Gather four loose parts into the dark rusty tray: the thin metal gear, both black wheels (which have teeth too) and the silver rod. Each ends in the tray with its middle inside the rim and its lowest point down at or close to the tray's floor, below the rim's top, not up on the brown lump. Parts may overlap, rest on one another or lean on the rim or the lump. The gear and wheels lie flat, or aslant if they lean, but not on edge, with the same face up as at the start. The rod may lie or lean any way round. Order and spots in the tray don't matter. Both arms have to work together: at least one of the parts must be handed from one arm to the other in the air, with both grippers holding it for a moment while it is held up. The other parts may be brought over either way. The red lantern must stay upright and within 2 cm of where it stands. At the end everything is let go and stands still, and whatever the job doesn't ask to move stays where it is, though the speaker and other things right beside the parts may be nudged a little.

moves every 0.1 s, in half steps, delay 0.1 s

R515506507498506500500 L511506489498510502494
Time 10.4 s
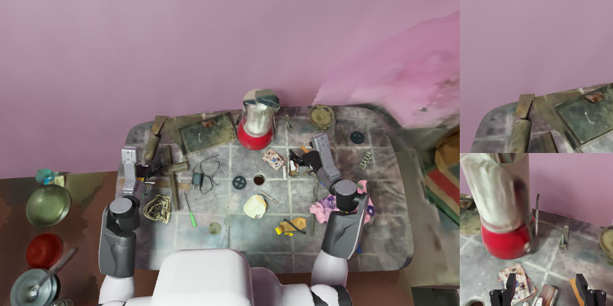C568 R567757359469556577593501537070e573752237 L433759349503558581600502495070e422750221

R529512511498514500500 L520512478496518504494
R552522521496526500500 L534520458493532507500
R567528527494532503500 L546528443489542509500
R584534536492540503500 L551536428487552515500
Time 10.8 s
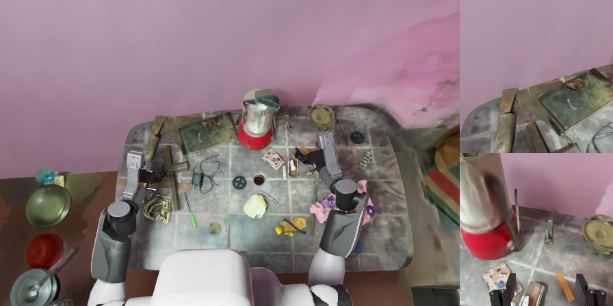C568 R575761362479558579597501525070e570753239 L439762343515561578597504478065e413745217

R594538539490546503500 L562540421486560516500e380408486
R593538541492546505500 L562544415484562516500e388402505
R593538543492546503500 L560544416486562518500
R593540543492546503500 L560544417486562518500
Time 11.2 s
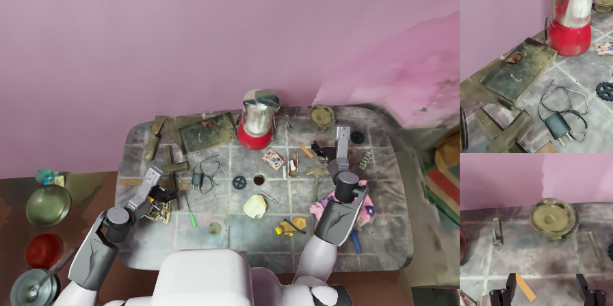C568 R595769369505563577600502491070e562753249 L452770327539571559578509439065e392729216

R591536543492546505500 L562540417486562516500
R591536543492546505500 L558540422486562516500
R589536545492546505500 L558540422485562514500
R579532542494540505500 L554534434489554511500
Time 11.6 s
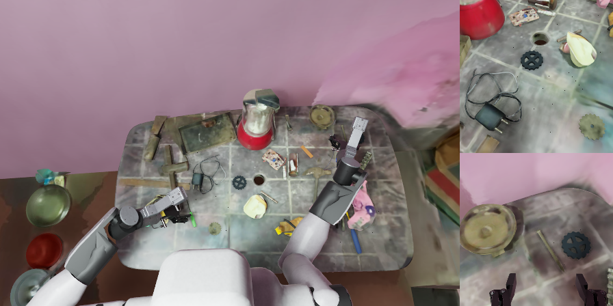C568 R616778377530568566591501458070e554749266 L466779309551581529541507409065e383719225

R566528539496534504500 L548528443491548511500
R555522531496528504500 L544522455493538509500
R545516526496524504500 L537516466494530505500
R532506519498516502500 L524510477494520503500
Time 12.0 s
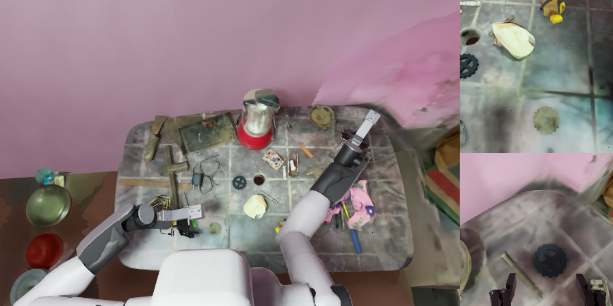C568 R630785383544571555578500437070e553741281 L475785297551586507510502401065e384720234

R518504514498508502500e522486516 L515506486496512502500
R511502505e516498502 L508502495
R506498499
hold
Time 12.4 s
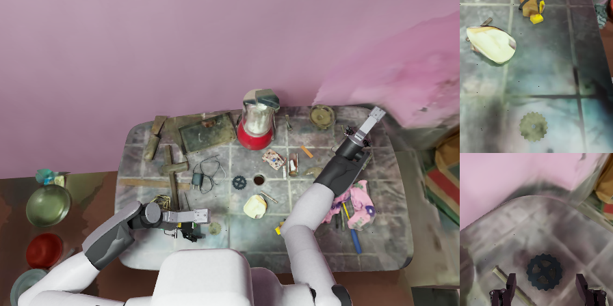C568 R633786385546572551574501433070e556737286 L477786295550587501502500400065e385722238

hold
R507508505 L514508501
R511516511 L528514501
R518526514 L546518501
R520530516 L557522502
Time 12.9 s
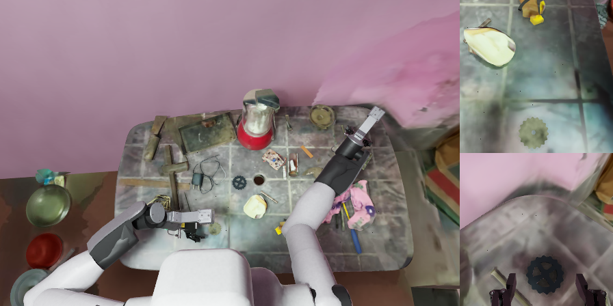C568 R635788386546572551574500433070e558736286 L481788295550587501502500400065e388725239

R515534513 L554528500
R511534509 L546532501
R506530503 L528532501
R504524502 L518530500
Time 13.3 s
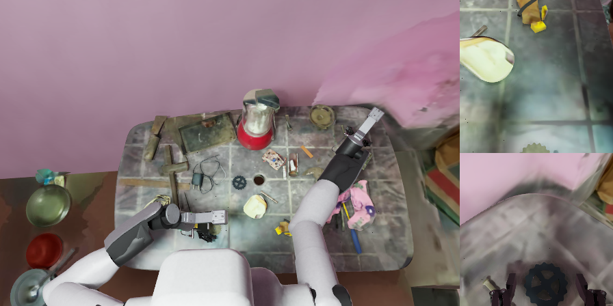C568 R637795389546572551574500433070e562734288 L490794295550587501502500400065e394731243

R502518500 L506526499
R502514500 L504522498
R502510500 L500516500
R502508500 L502512498
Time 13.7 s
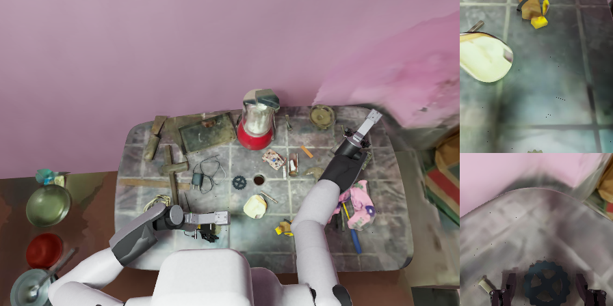C568 R637798389546572551574500433070e564733289 L492799295550587501502500400065e396733243

R502504500 L502508500
R502504500 L502508498
R502504500 L500506500
R502506498 L500508498
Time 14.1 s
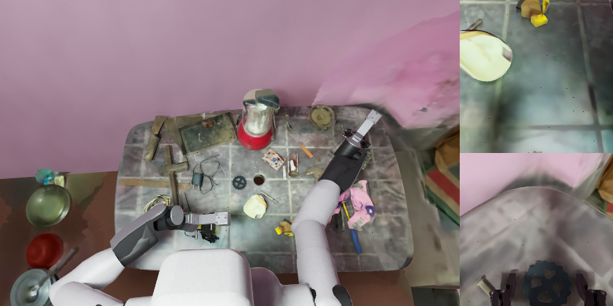C568 R637799389546572551574500433070e564733289 L492800295550587501502500400065e396734243

R500506498500500500460 L498508498500500500460
R500504498500500502460 L498506498500500500460
R498506496500500502460 L494508499500498502460
R498506496500500502460 L494508499500498502460
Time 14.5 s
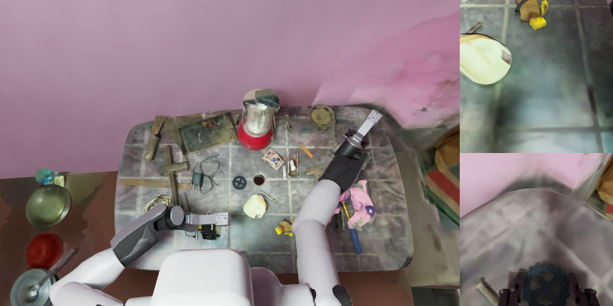C568 R638799389547572552574500433052e564733289 L493800295551586501501500400046e396734243

R498508496498500500460 L494508499498498502460
R498508498498500500460 L494508499498500502460
R496508498 L494508499
R496508496 L494508499
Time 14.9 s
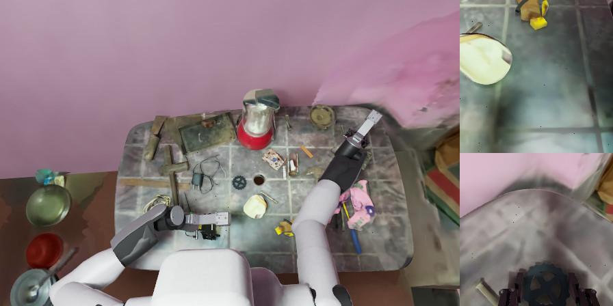C568 R638799389547572552574500433052e564733289 L493800295551586501502500400046e397734243

R496506496 L494508499
R496506496 L494508499
R496508496 L494508499
R496508498 L494508499
R496506498 L494508499
R496506496 L494508499
R496496496 L494498499
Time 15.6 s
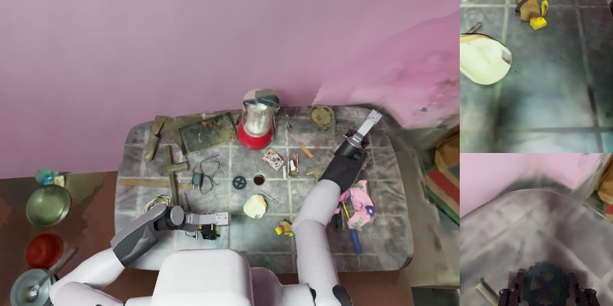C568 R638799389547572552574500433052e564733289 L493800295551586501501500400045e396734243

R496486498 L494488499
R498466500 L494468501
R500448502 L498450502
R484430498504492502490 L497430514502498500460
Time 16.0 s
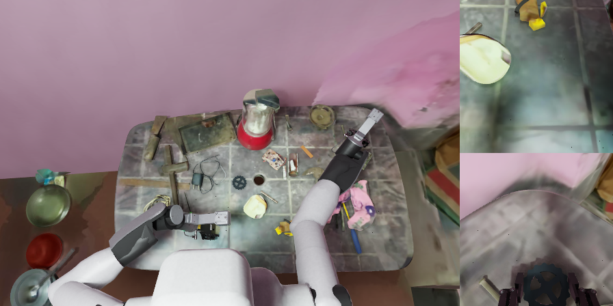C568 R637795388546573551574500433052e563734288 L492796295550587500502499400032e396733244

R465420494509484505490 L494416523502496500478
R428434479513468509490 L483432572504486500500
R500500500500500500490 L500500500500500500500
R500500500500500500490 L500500500500500500500
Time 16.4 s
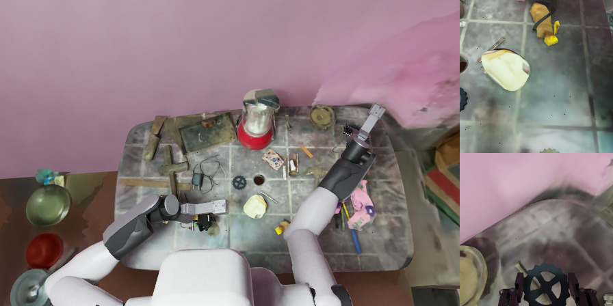C568 R630783387537572559581506442052e559739283 L490784301550587503506500400000e394730247

R467480511505488510490 L502492496
R494480499504496500490 L496486521
hold
hold
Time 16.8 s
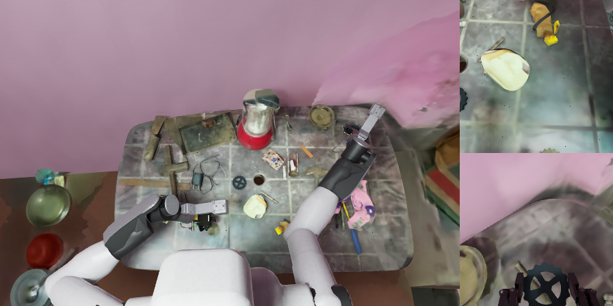C568 R628781388534572561582508444052e559739283 L490784300550587502506499400000e395730248

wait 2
L499508494500504504540
L501516486501510510540
L502528478502516516540
L504532476502518518534
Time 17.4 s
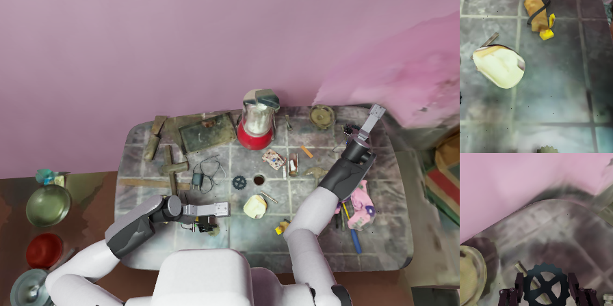C568 R628781388534572561582508444052e559739283 L490786299545589501502500400035e395730250

L504538476500516516520
L502542480499514514510e509492533
L501540488501508510500e504494522
L500534496502504504500
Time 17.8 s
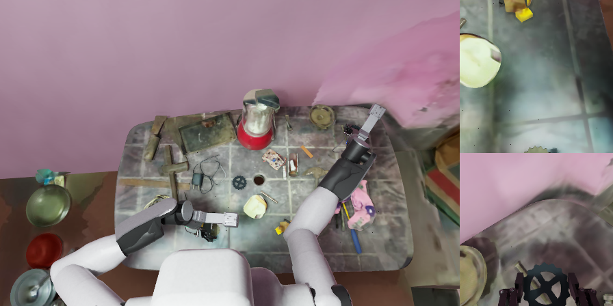C568 R628781388534572561582508444052e559739283 L491794295536593497491500400062e397729255

L500526498
L500520496
L500514498
L502512498
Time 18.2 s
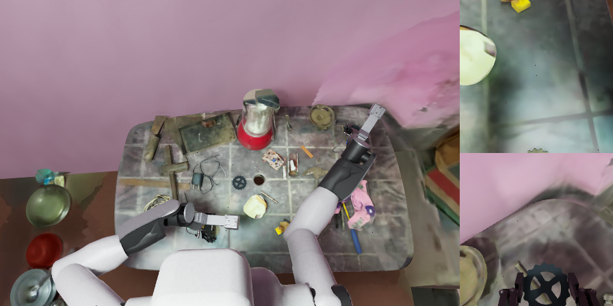C568 R628781388534572561582508444052e559739283 L490798295535594497490500400062e397730256

L502512498
L502510498
L500508498
L500506498
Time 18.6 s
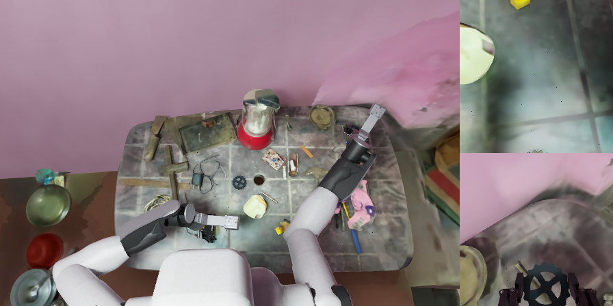C568 R628781388534572561582508444052e559739283 L490800295535594497490500400062e398730255

L500504498
L500504498
L500504498
L500504498
L500504498
L500504498
L498504498
L498504498
L498504498498500502492
L498504498498500502492
L498504498498500502494
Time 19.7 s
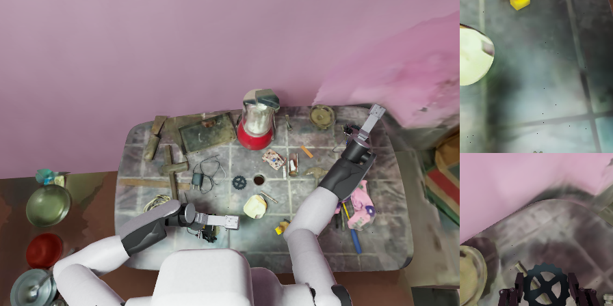C568 R628781388534572561582508444052e559739283 L491800295535594497490500400058e398730255

L498506496
L498506496
L498506496
L495506494
L495506494
L495506494
L495506494
L495506494
L495506494
L495506494500500500460
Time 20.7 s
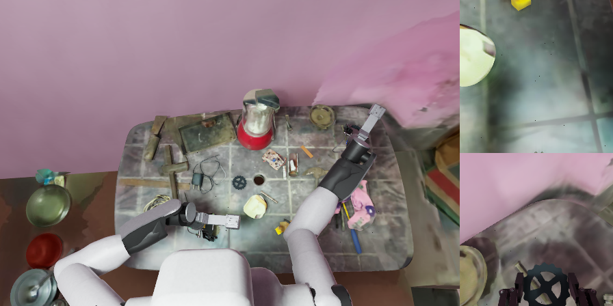C568 R628781388534572561582508444052e559739283 L491800295535594497490500400055e398731256

L495506494500500500460
L495506494498500502460
L495506494498500502460
L496506496498500502460
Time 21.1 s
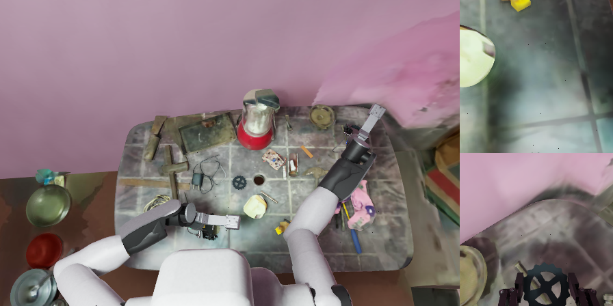C568 R628781388534572561582508444052e559740282 L491800295535594497490500401045e398731256

L496506496
L496506496
L496506496
L496506496
L496506496
L496506496
L496506496
L496506496
R483496494502494500490 L496496496
R466492485504486502490 L496486496
R441490474509476505490 L498466496
R426486465511468507490 L500450500
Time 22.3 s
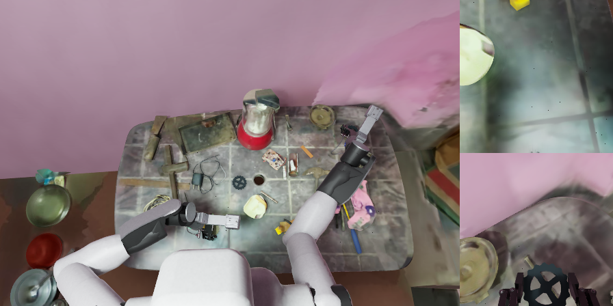C568 R623779387528570565586512451052e558743278 L491798294534594496490499400045e398730257

R407488459511460509490 L497428514502498498490
R395486458513454511490 L494414525504494498490
R395486458515452511490 L483434574504484500490
R395488458515452511490 L475460613504474500490e500468542
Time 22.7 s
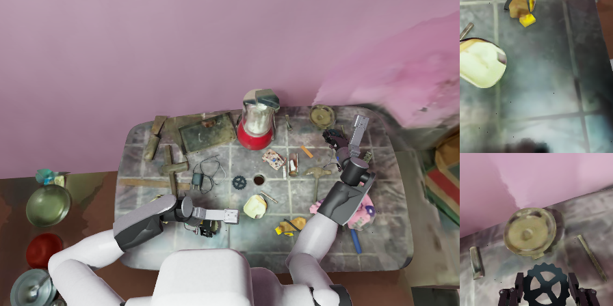C568 R601775380499563577595525482052e561750263 L490785298535594497494499400045e396726260

R395490458515454511490 L468480636504468500490e506474544
R393488459515454511490 L464490636504468502490
R391488459513452511490 L469494634502468500490
R391488461513452511490 L471496634500468498490
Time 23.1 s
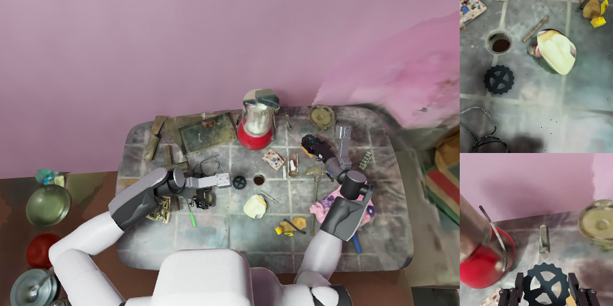C568 R576771373465551578592534519052e566753250 L483782323534594505516500401045e399722268

R392486463515452513490 L470496636502466498490
R390488463515452513490 L469496634502466500490
R390490463515452513490 L471496632500468500490e544480554
R388488463515452513490e537490506 L471496634502468498490e550476557
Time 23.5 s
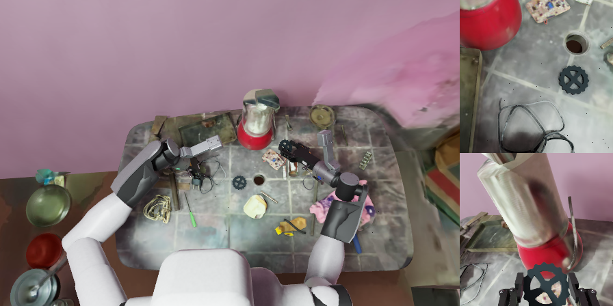C568 R552767365434537565575537555052e571752246 L477782350533594513539500408045e407722277

R390488465513452513490e542486516 L467498634502468500490
R392492463513450511490 L471502630500468500490
R402488470513456511490 L476510615502472500490
R411486477513462511490 L480522599502476500490
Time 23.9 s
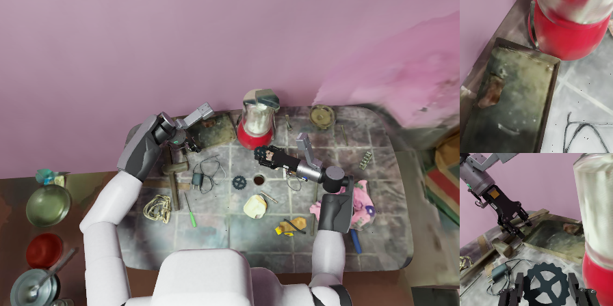C568 R529763357411523541546536581052e576750250 L471783376529593521558500419045e419717288

R428488481511470509490e522484538 L486542562500484498490
R438488486507474509490e528482535 L495552533500492498490
R458502486506480501490 L497552510
R465496492506484501490 L500542502
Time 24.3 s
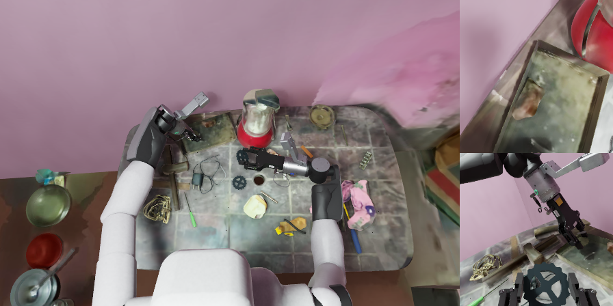C568 R514760352403513522525532591052e578748257 L468792388527593524566500425045e432714293

R473496495504488504490 L502530500
R480496498502492504490e524484520 L502524498
R488500497e533482513 L502514500
R498510496502496496490 L502510500
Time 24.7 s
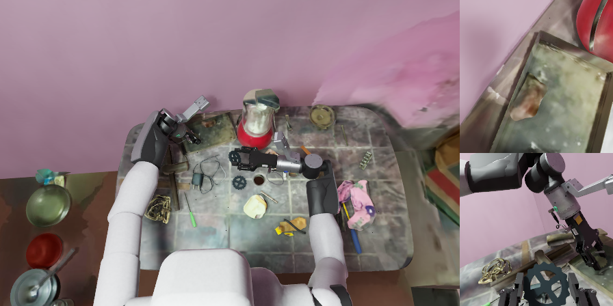C568 R508759351402509515517530594052e579746261 L468798388527593524566500425045e436715294

R498504500 L502504502500500500514
L502500502500500500513
L502498504500500500511
hold
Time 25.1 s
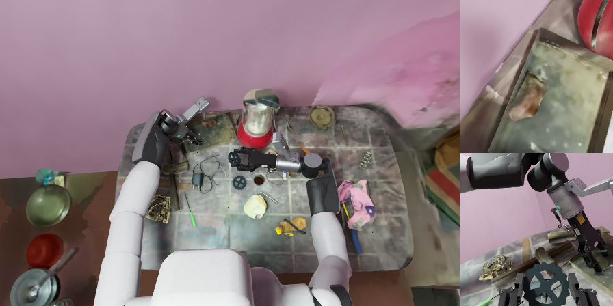C568 R508759350401510513516529594052e581745262 L468799388527593524566500425056e438714294

hold
hold
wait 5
L500488500
L500478500
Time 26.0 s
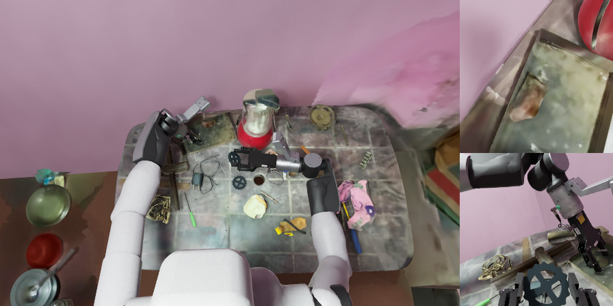C568 R508760351401510513516529594052e581745262 L468798388527593524566500425057e438714295

L496464500
L496454498
L500430496506508499500
L503414492510516501500
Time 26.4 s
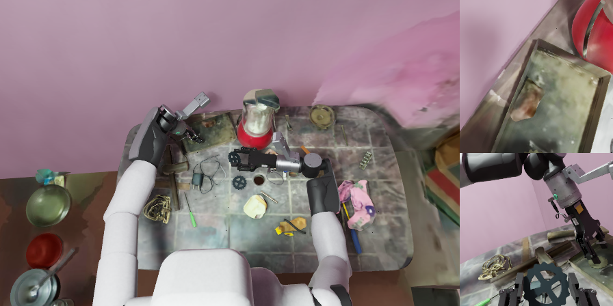C568 R508760351401510513516529594052e581745262 L469790388528593524565500424057e432714293

L515424474524540500473
L528436459534562499473
L527456445536568500483
L527460445536566500500
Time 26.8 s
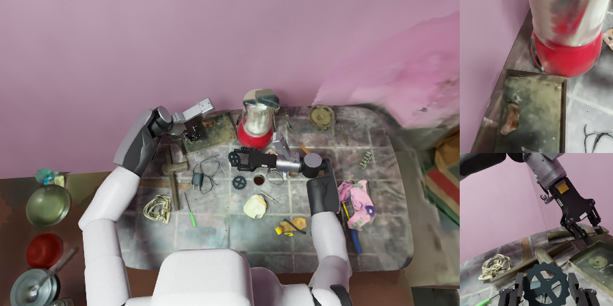C568 R508760351401510513516529594052e581745262 L474774382538587530537516408032e416715288

L529464445536566498500
L529464447536566498500
L527464447534566501500
L529462447536566500500
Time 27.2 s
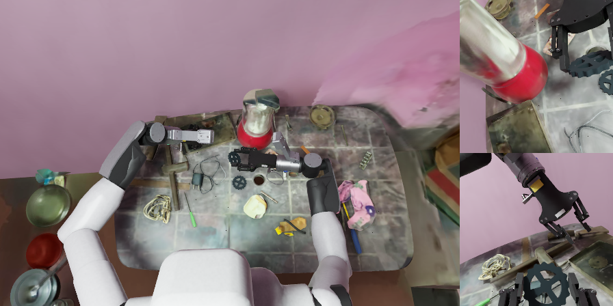C568 R508760351401510513516529594052e581745262 L482766371555578529489541410031e405714281

L529460451536566498500
L529460451536566498500
L527458453536564498500
L529458453536564498500
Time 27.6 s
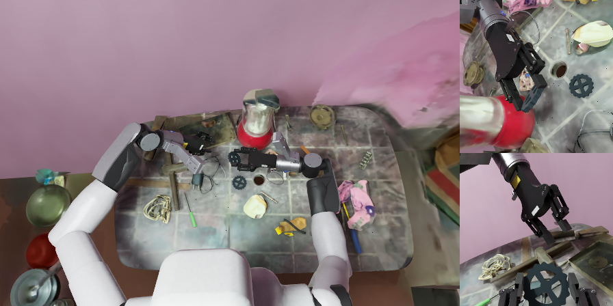C568 R508760351401510513516529594052e581745262 L489758360568571518450563440031e402712279

L532466461532558499500
L537474466528550497500
L546496475520536498500
L551516485514524499500
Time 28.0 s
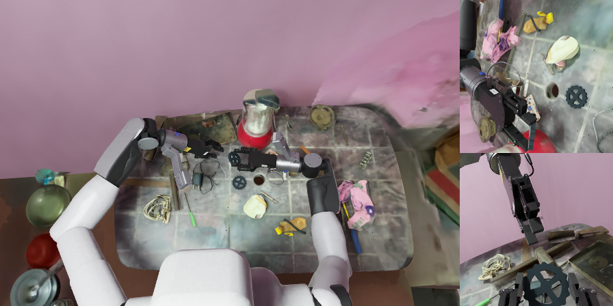C568 R508760351401510513516529594052e581745262 L496752351573568505434572479031e404710282

L545526491506512497500
L536528496
L524524500
L520518500
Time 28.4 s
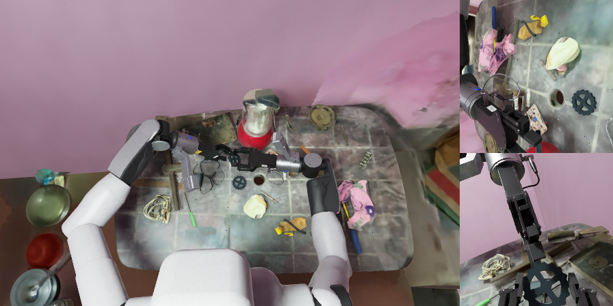C568 R508760351401510513516529594052e581745262 L504756350574567502433574488031e409713284

L512512501
L510510499
L504506502500500500469
L502502500500500500469
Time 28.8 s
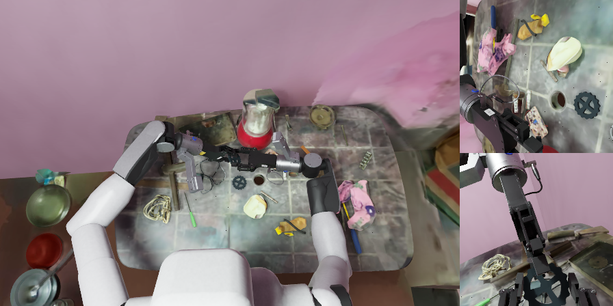C568 R508760351401510513516529594052e581745262 L506759350574567502433574488025e411714285

L500500500500500500482
L502494502500500498494
L502494502500500498494
L502494502500500498495
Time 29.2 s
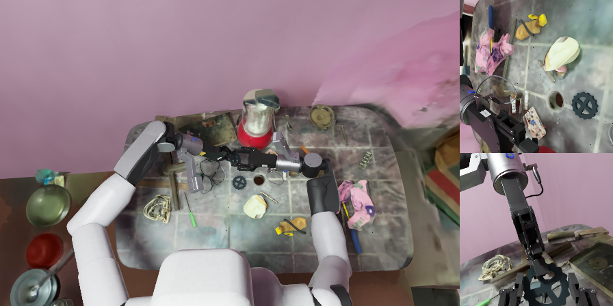C568 R508759351401510513516529594052e581745262 L506760350573568502433573488007e411714285

L502494502
L502494502
L502494502
L502494502
L502494500
L502494500
L502496502
L502496502
R500502500500500498518 L502494500
R500502500500500498518 L502494500
R500500500500500500515 L502496502
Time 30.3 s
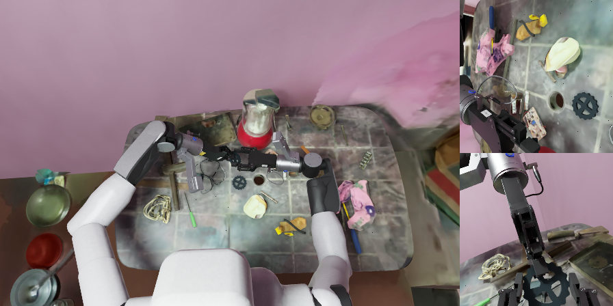C568 R508760351401511513516529594060e581745262 L506759350574567501433574488007e411714285

R500494500
R500494500
R500492500
R500492502
R508490501 L484490500
R514490501 L470476499
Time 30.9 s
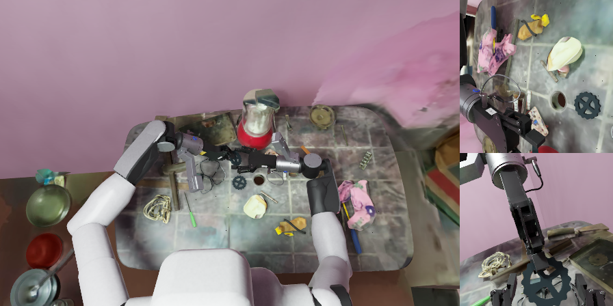C568 R508761350402512513516529594069e582745262 L506758350574567501434574488007e411714285

R528490497 L460492538504484500494
R538492494e550476495 L461516572508470497494
R551504483501506490500e572470475 L470546596505460493494
R561526470500508476500 L477564609505454493494
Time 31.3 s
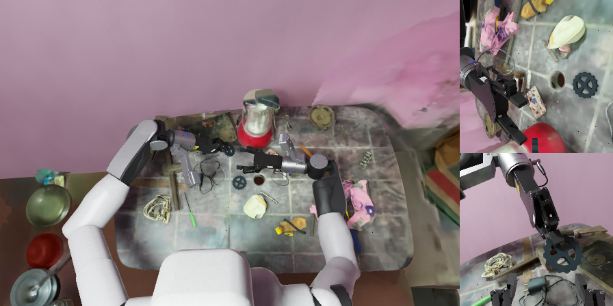C568 R514760349402512514517529594069e588742260 L500758361574565515437576482007e409715284

R563532451501510470460 L485574610505454493494
R567542445500514464460 L489574610507454493494
R566546435500516462471e575448412 L489574594505460493494
R564548433500516462491e570442414 L493574573503470494494
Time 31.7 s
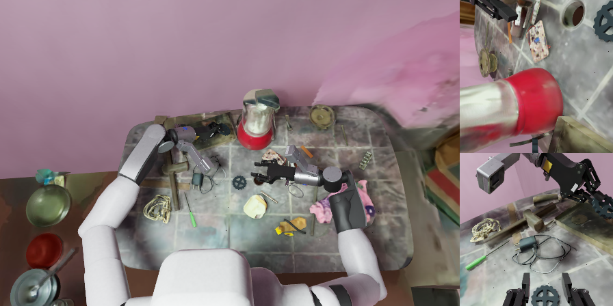C568 R528768341409535524533523592033e601736246 L496772384568560543450580468007e417720285

R563550429498514460500 L495574547502480498494
R562550433500514460500 L496572524500488500494
R552542440501512466500 L499560508
R544538443499512472500 L498552500
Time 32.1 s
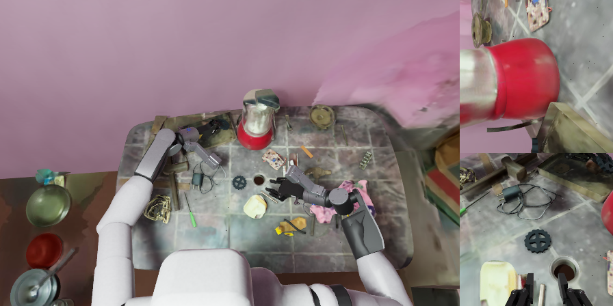C568 R541779329427559535549510587028e612725231 L495785394563557553457582464007e428723287

R536530456498510478500 L500538498
R526522463498506482500 L500528498
R518510478499504488500 L500518498
R509506485499502494500 L500514498
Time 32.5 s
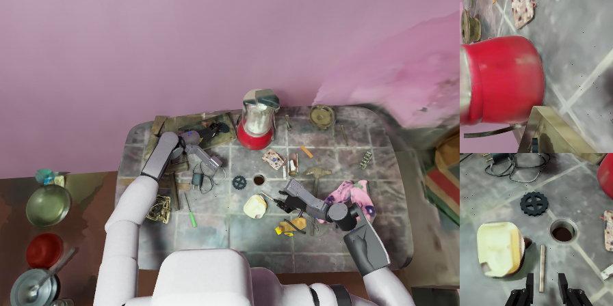C568 R549785321440570539556502583028e614719222 L495792394563557553457582463007e433723288

R502500496 L500508500498500500518
R498496500 L500504500498500500518
R496494502 L500500500500500500515
R496494502
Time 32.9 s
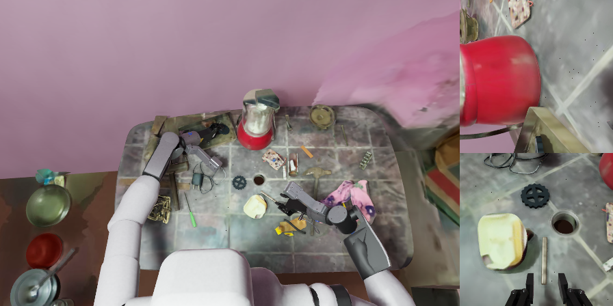C568 R550786320442572539556501583028e614718220 L495793394563557553457582462022e435723289

R496494502
R496494502 L498502498
R496494504 L498502498
R498494502 L498502498
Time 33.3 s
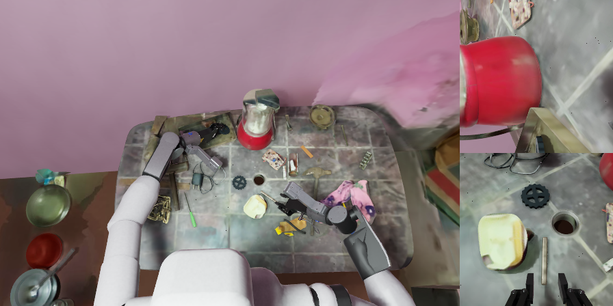C568 R550786320442572539556501583028e614718220 L495793394563557553457582463024e434723289

R498496502
L498504500
L496504500
hold
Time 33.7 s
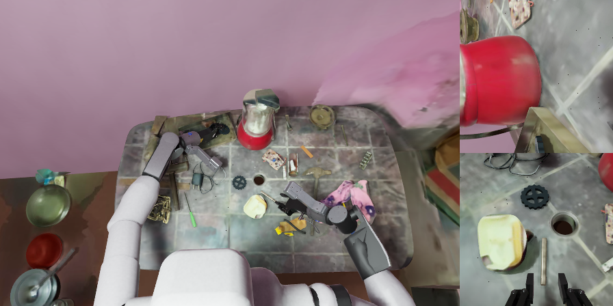C568 R550786320442572539556500583028e614718220 L495793394563557553457582462024e434723289

hold
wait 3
L495494492
L489488489
L476474484
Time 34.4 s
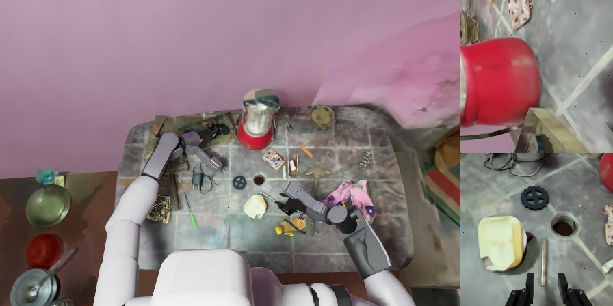C568 R550785320442571539556500583028e614718220 L495792393563557553456582463024e432723288

L472464479
L481442474494500501500
L491426471488498503500
L511442449470496505540
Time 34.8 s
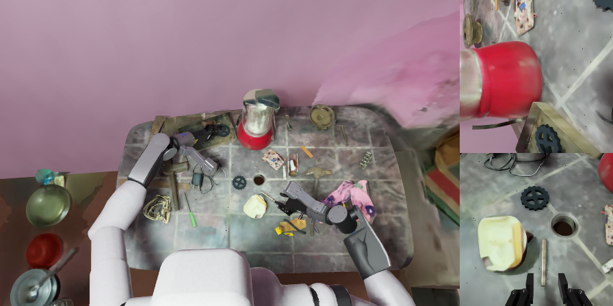C568 R550785320442571539556500583028e614718220 L491784388561561550456579459024e421724284

L520476422451496509540
L527494413443498512533
L528500417443496512514
L534506416443494510505
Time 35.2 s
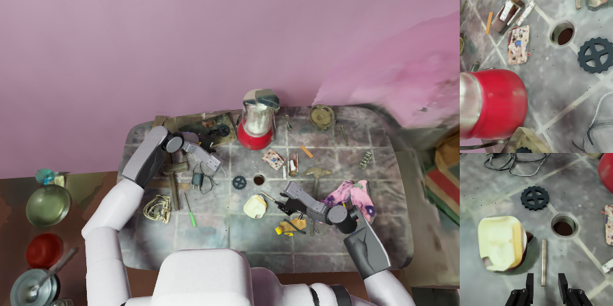C568 R550785320442571539556500583028e614718220 L494781372554580526452555431066e418722284

L533512414443494510500
L527514425449496509500
L523516433455496509500
L517514448463496508500e523468526
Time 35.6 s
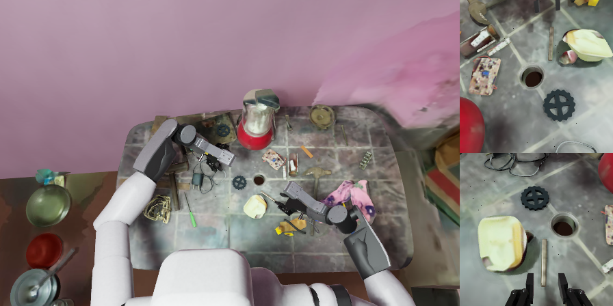C568 R550785320442571539556500583028e614718220 L500783354548587494453520414069e426720289

L512512457471498507500e513454531
L498512478483498510500
L497510488491500507500
L501502492494500501500
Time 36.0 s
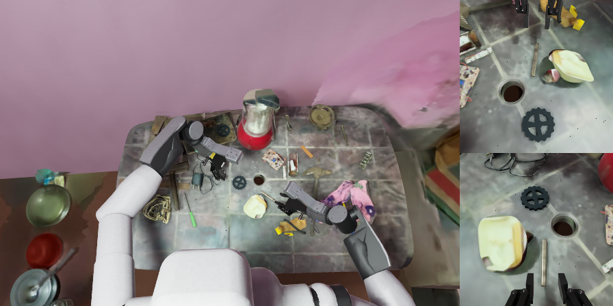C568 R550785320442571539556501583028e614718220 L502786347545587478454502411069e429714293

L498500496
hold
hold
R491510507 L509508491
R483522512 L523514486
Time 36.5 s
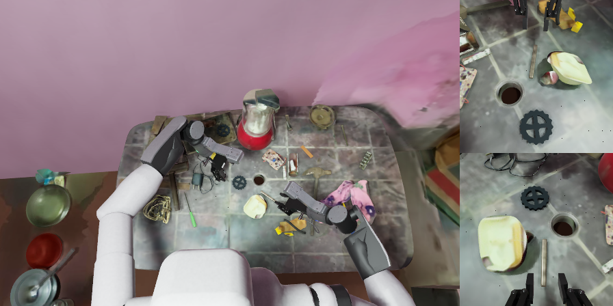C568 R549786320441571539556501583028e614719221 L502786346545586477454500411069e430714293

R482534516 L540522476
R480540518 L549526471e513496505
R486538516 L547530469e515492507
R493532511 L532534477
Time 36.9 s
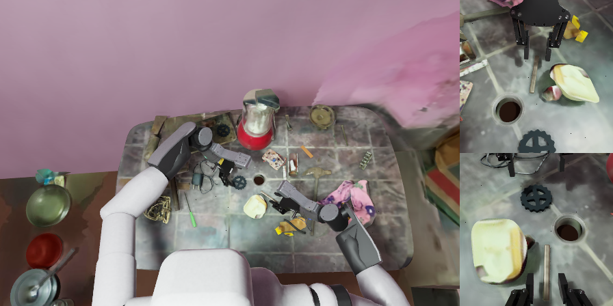C568 R545793323441571539556501583028e612723224 L510790342546586477455500411069e432715293

R499526506 L524530483
R500520504 L515532488
R502516504 L506526495
R502512502 L502522498e509492507
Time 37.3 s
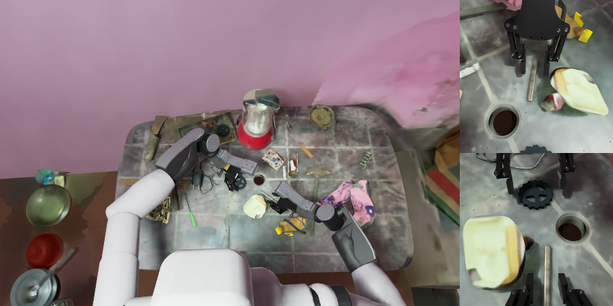C568 R544797324441571539556501583028e610726226 L514796339545586477454500411069e435716293

R502510502 L500516500e507486507
R502508502 L494514503
R504508502500502498491 L500508500
R504508502500502498491 L502506500
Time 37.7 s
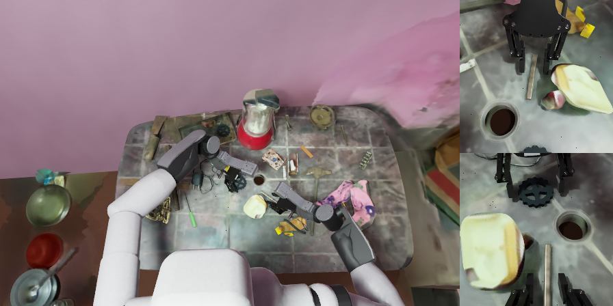C568 R544799324441571539556501583026e610727226 L514799339545586477454500411069e437715294

R502506502500500500488 L502508498
R502502502500500500492 L502508498
R504502500500500498483 L500504498500500500460e503490506
R502502500500500498487 L500502500500500500460e501488506
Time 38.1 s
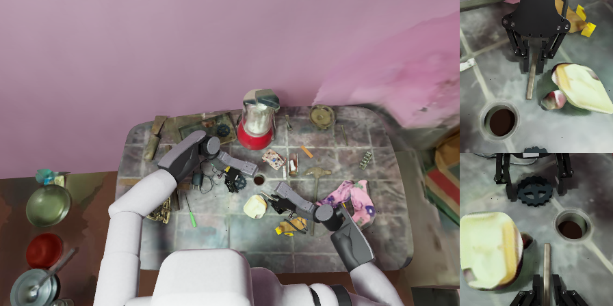C568 R544799324441571539556501583011e610727226 L515800339545586477454500411063e437715294

R502500500500500500493 L494504501500502504460
R502500500500500500493 L498504500500500502460
R502500500500500500493 L498504500500500500460
L498504500500500500460
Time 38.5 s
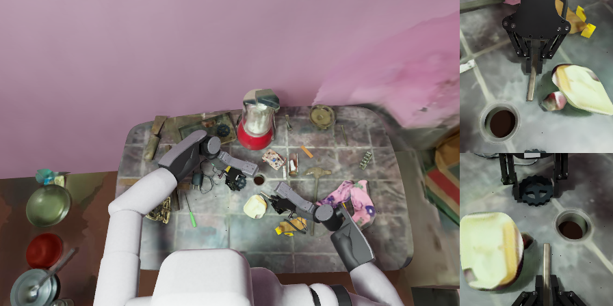C568 R544799324441571539556501583008e610727226 L515800339545586477453500411052e438713295

R504502500 L498504500
R504502500 L498504498
R504502500 L498504498
R504502502 L498504498
R504502502 L498504498
L498504498
L498504498
L498504498
R502496500 L498494498
R502492500 L498484498
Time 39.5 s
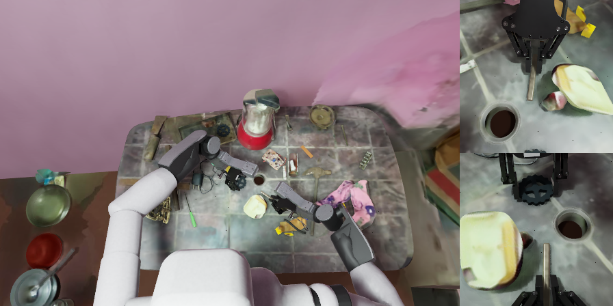C568 R544800324441571539556501583008e610727226 L515800339545586477454500411052e437713295

R500484498 L498464500
R500478498 L500448502
R500470498 L493428511500494500490
R500464498 L486416518500490500490e457450510
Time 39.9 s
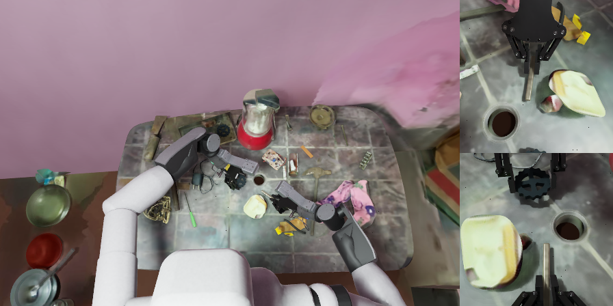C568 R545796324442571539556501583008e611726226 L514793339544587477455499411052e433710296

R496454500 L453434553502472498490e444456504
R494448501 L418462583504454502490
R483448510496494504493 L399486593500446502490
R475454515491492509493 L409490592500446498490
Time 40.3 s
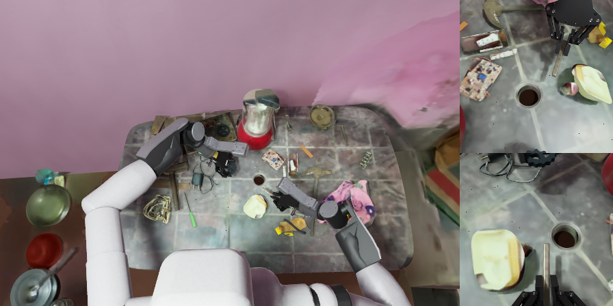C568 R544787324441571538556503583008e612723227 L503782351549587489478500403052e423704295

R471460529491492509493 L407496594500444500490
R465466532491490511493 L403500592500444500490
R461470536489488513493 L405502592500444498490
R460474538489488513493 L405504590500444500490
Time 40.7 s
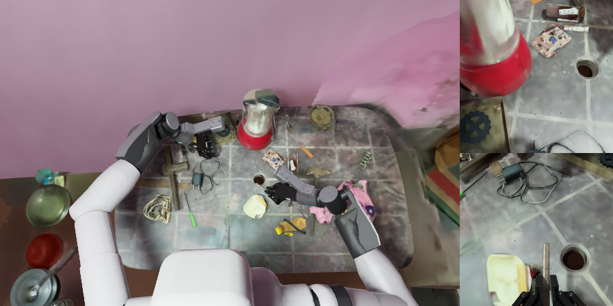C568 R537780328433569527549514586008e612725236 L484782370549587509518500402052e417704293

R458476540489490513493 L418516579500452500490
R456478539487490513493 L430526567500458498490
R456478539487488513493 L460546540500474498490
R456478539489488513493 L482556518500488500490
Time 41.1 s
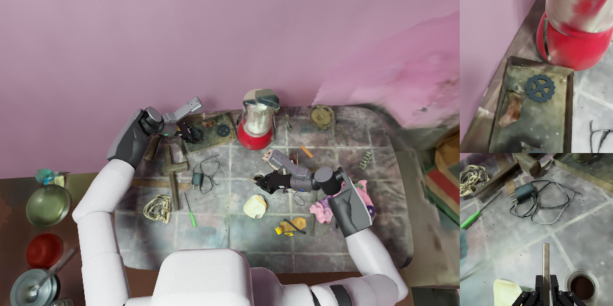C568 R529777334425564514540528587008e608729250 L468786385544586525548501412052e419706293

R459482536489490513493 L498554504
R463484532489492511493 L502544500
R472488525493494509493 L502532498
R476488521495494507493 L502524498
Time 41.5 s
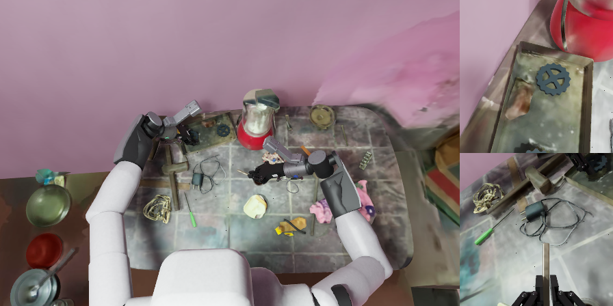C568 R521774340419558503531538587008e602731262 L466795387543587526551501414052e425710294

R485494514496496504493e497488528 L502516500
R489496509e506484519 L504512498
R500502504 L502506498500500498514
L502502500500500498512
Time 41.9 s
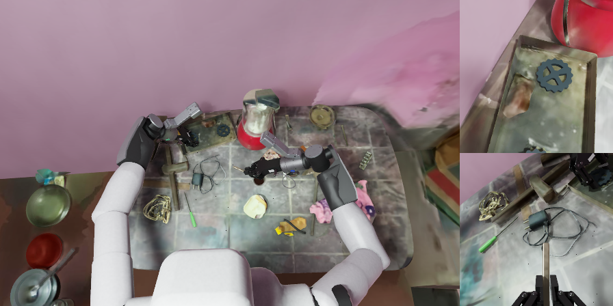C568 R518773342417556500527541587008e601730267 L466798387543587526551501414052e428711294

L502502500498500500511
L506500499
L504498500
hold
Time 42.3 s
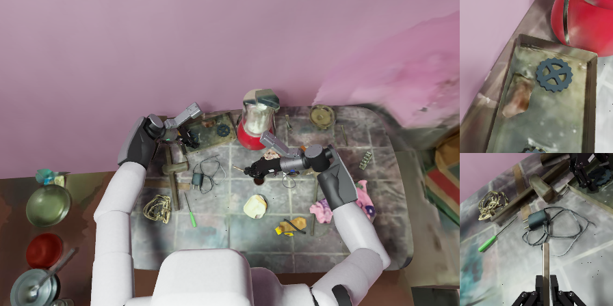C568 R518773342417556500528541587007e601730267 L467799387543587526551500414063e429711294

hold
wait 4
L500488500
L500478500
L500460504
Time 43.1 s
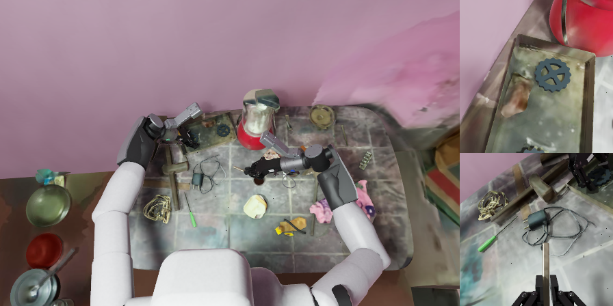C568 R518773342417556500528541587007e601730267 L466798386542587525551500414063e427711294

L502448504
L508428497508506497500
L513416489514510497500
L529432465531528493467
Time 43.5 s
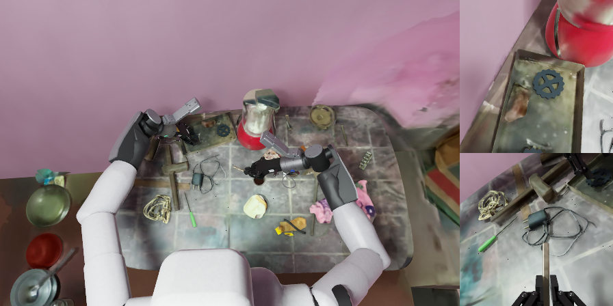C568 R518773342417556500528541587007e601730267 L467787386543586527549502413063e418708291

L544452443547544489467
L546478423547550489478
L548484423547550491495
L549486425547548491500
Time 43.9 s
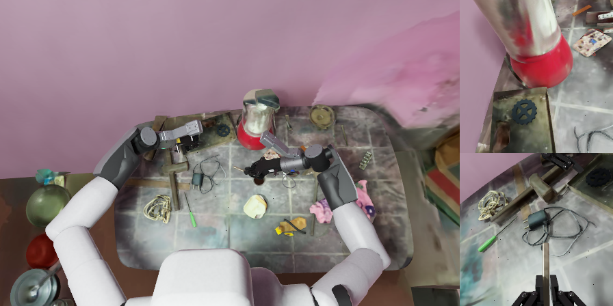C568 R518773342417556500528541587007e601730267 L476776376559572538522531407031e401709281

L549488425547548491500
L545488425547546491500e478522462
L545488425545546489500e487522469
L547486429545548489500
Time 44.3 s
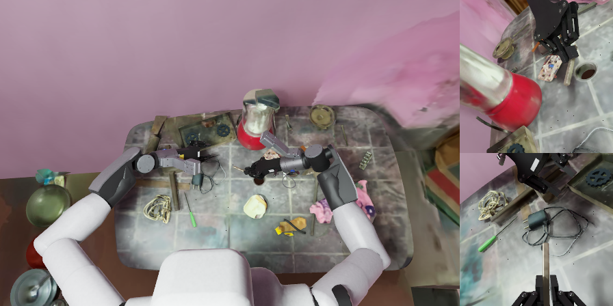C568 R518773342417556500528541587007e601730267 L486773361576553537493563423031e395711273

L547486431547548491500
L548492441541542492500
L553496448535536490500
L561504468525524493500
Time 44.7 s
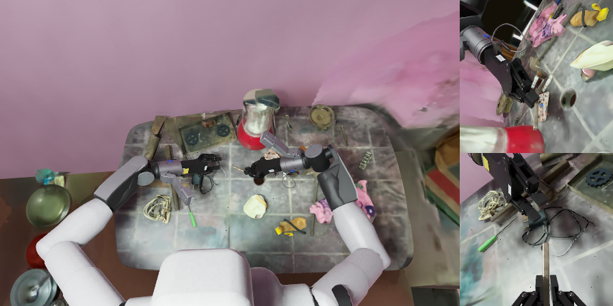C568 R518773342417556500528541587007e601730267 L496769348590537524477586454031e396714271

L563512484514516497500
L556512496506508497500
L545514505
L533514505
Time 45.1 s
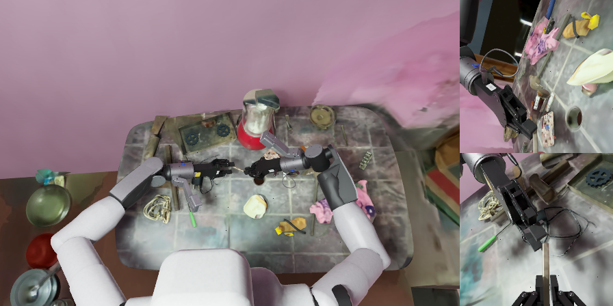C568 R518773342417556500528541587007e601730267 L507771345593533519475590465031e401718275

L524510504
L516508502
L512506503
L506504501500500500469
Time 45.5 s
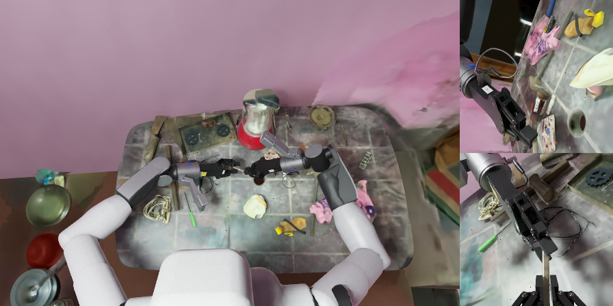C568 R518773342417556500528541587007e601730267 L511773346593533519475590465031e405720277

L502502500500500500469
L502502500500500500482
L502502500500500500495
L502502500500500500495
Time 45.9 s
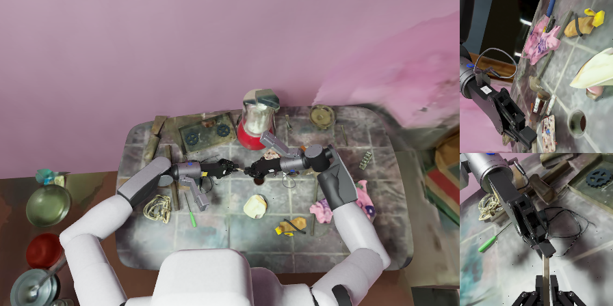C568 R518773342417556500528541587007e601730267 L512773346593533519475590465006e405720277

L502500500500500500495
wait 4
R500500500498500500526
R500500500498500500526
R500500500500500500519
hold
hold
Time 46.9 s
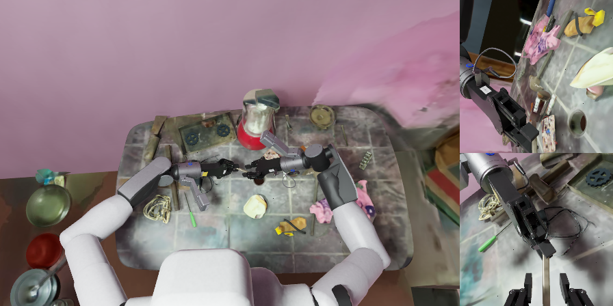C568 R518772342417556500528541587032e601729267 L512773346593533519475590465006e405720277

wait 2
R506496501 L481494496
R514490501 L463488494
R528480501 L439492528503492506495
R536474500 L428496560507486513495
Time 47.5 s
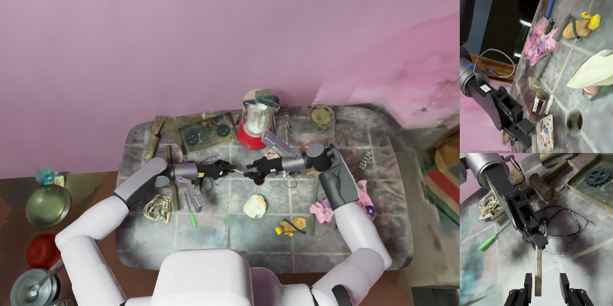C568 R520771342417556500528541587032e602728267 L508772345592534519474590465006e403719276

R530480501e526468501 L423504596510480519495
R520486502e524470504 L424514618512476523495
R514496501 L429516628515476525495
R504498502 L432516626513476525495
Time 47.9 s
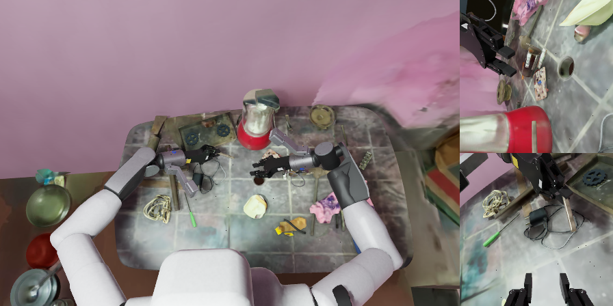C568 R525768342417556500528541587032e606724267 L493775364583544534466588467006e403715278

L439522613510478521495
L449528596510482517495
Re509484507 L466542564507486511495
Re511480507 L478552540505492508495
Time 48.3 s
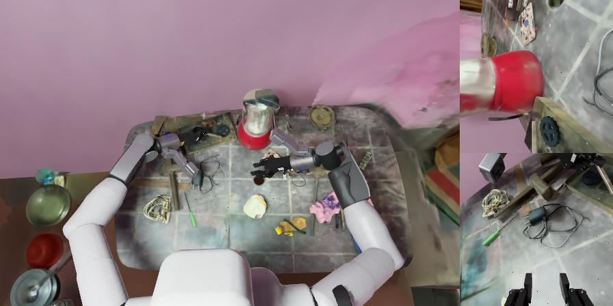C568 R525768342417556500528541587032e607723267 L482780385571552548459585468006e411715285

R506502501 L488554517
L494548505
L496536500
L498528500
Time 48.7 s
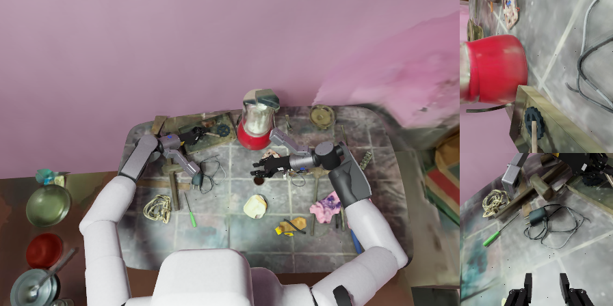C568 R525768342417556500527541587032e608721267 L480790389568553550457585469006e419717287

L498518500
Re507486505 L498512500
Re507486505 L496506500500498500519
L498502500500498500519
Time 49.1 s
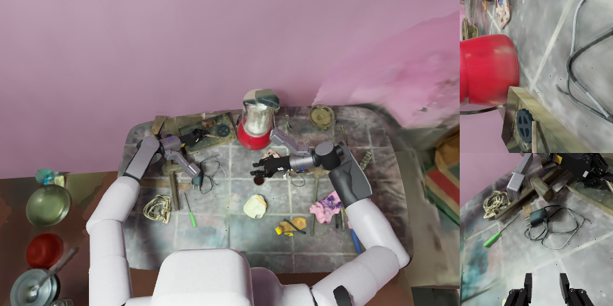C568 R525768342417555500527541587032e608720268 L480793389568553550457585468008e422719288

L498500500500500500515
L494500503
L494500503
hold
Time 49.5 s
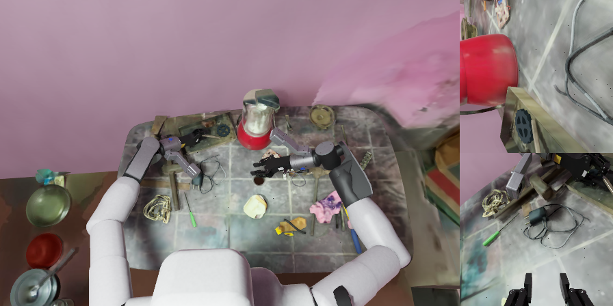C568 R526768342417556500528541587032e609719268 L480793388568553550458585468024e422719288

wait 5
L496494496
L491490493
L481482490
L475476487
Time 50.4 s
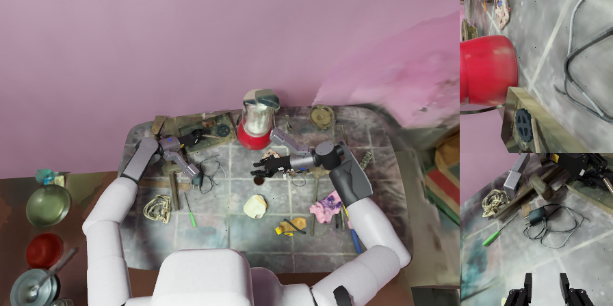C568 R526768342417556500528541587032e609719268 L479792387568553550457585468024e419718287

L475456487
L479440488
L489438495
L494446499
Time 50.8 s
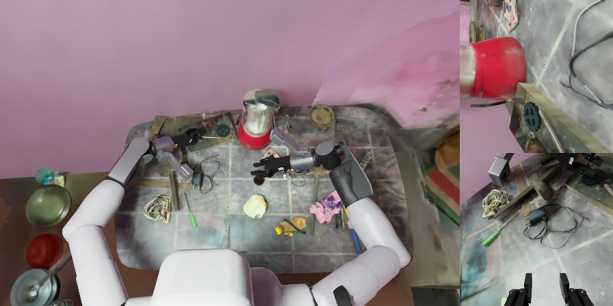C568 R526768342417556500528541587032e609719268 L474784385568554550457584468024e408715283

L498464498
L496476500
L498490500
L498494502
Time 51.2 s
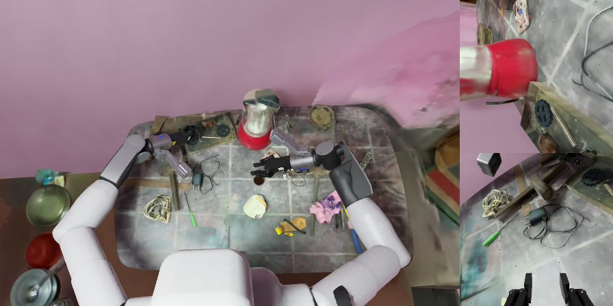C568 R526768342417556500528541587032e609719268 L474778384568553550457585468024e404712282

hold
hold
hold
hold
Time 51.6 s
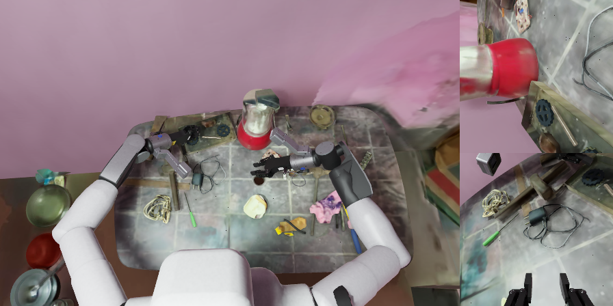C568 R526768342417556500528541587032e609719268 L474777384568553550457585468024e404712282

hold
hold
hold
hold
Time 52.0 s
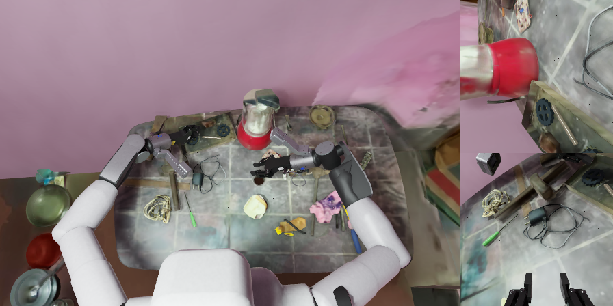C568 R526768342417556500528541587032e609719268 L474777384568553550457585468024e404712282

hold
hold
hold
hold
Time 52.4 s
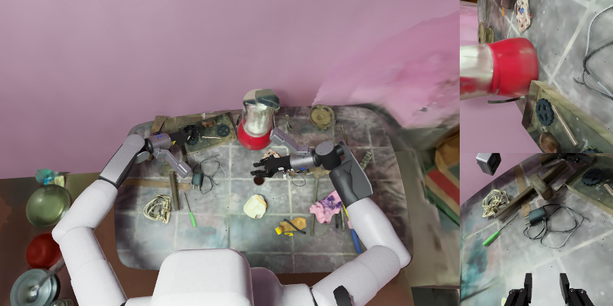C568 R526768342417556500528541587032e609719268 L474777384568553550457585468024e404712282

done
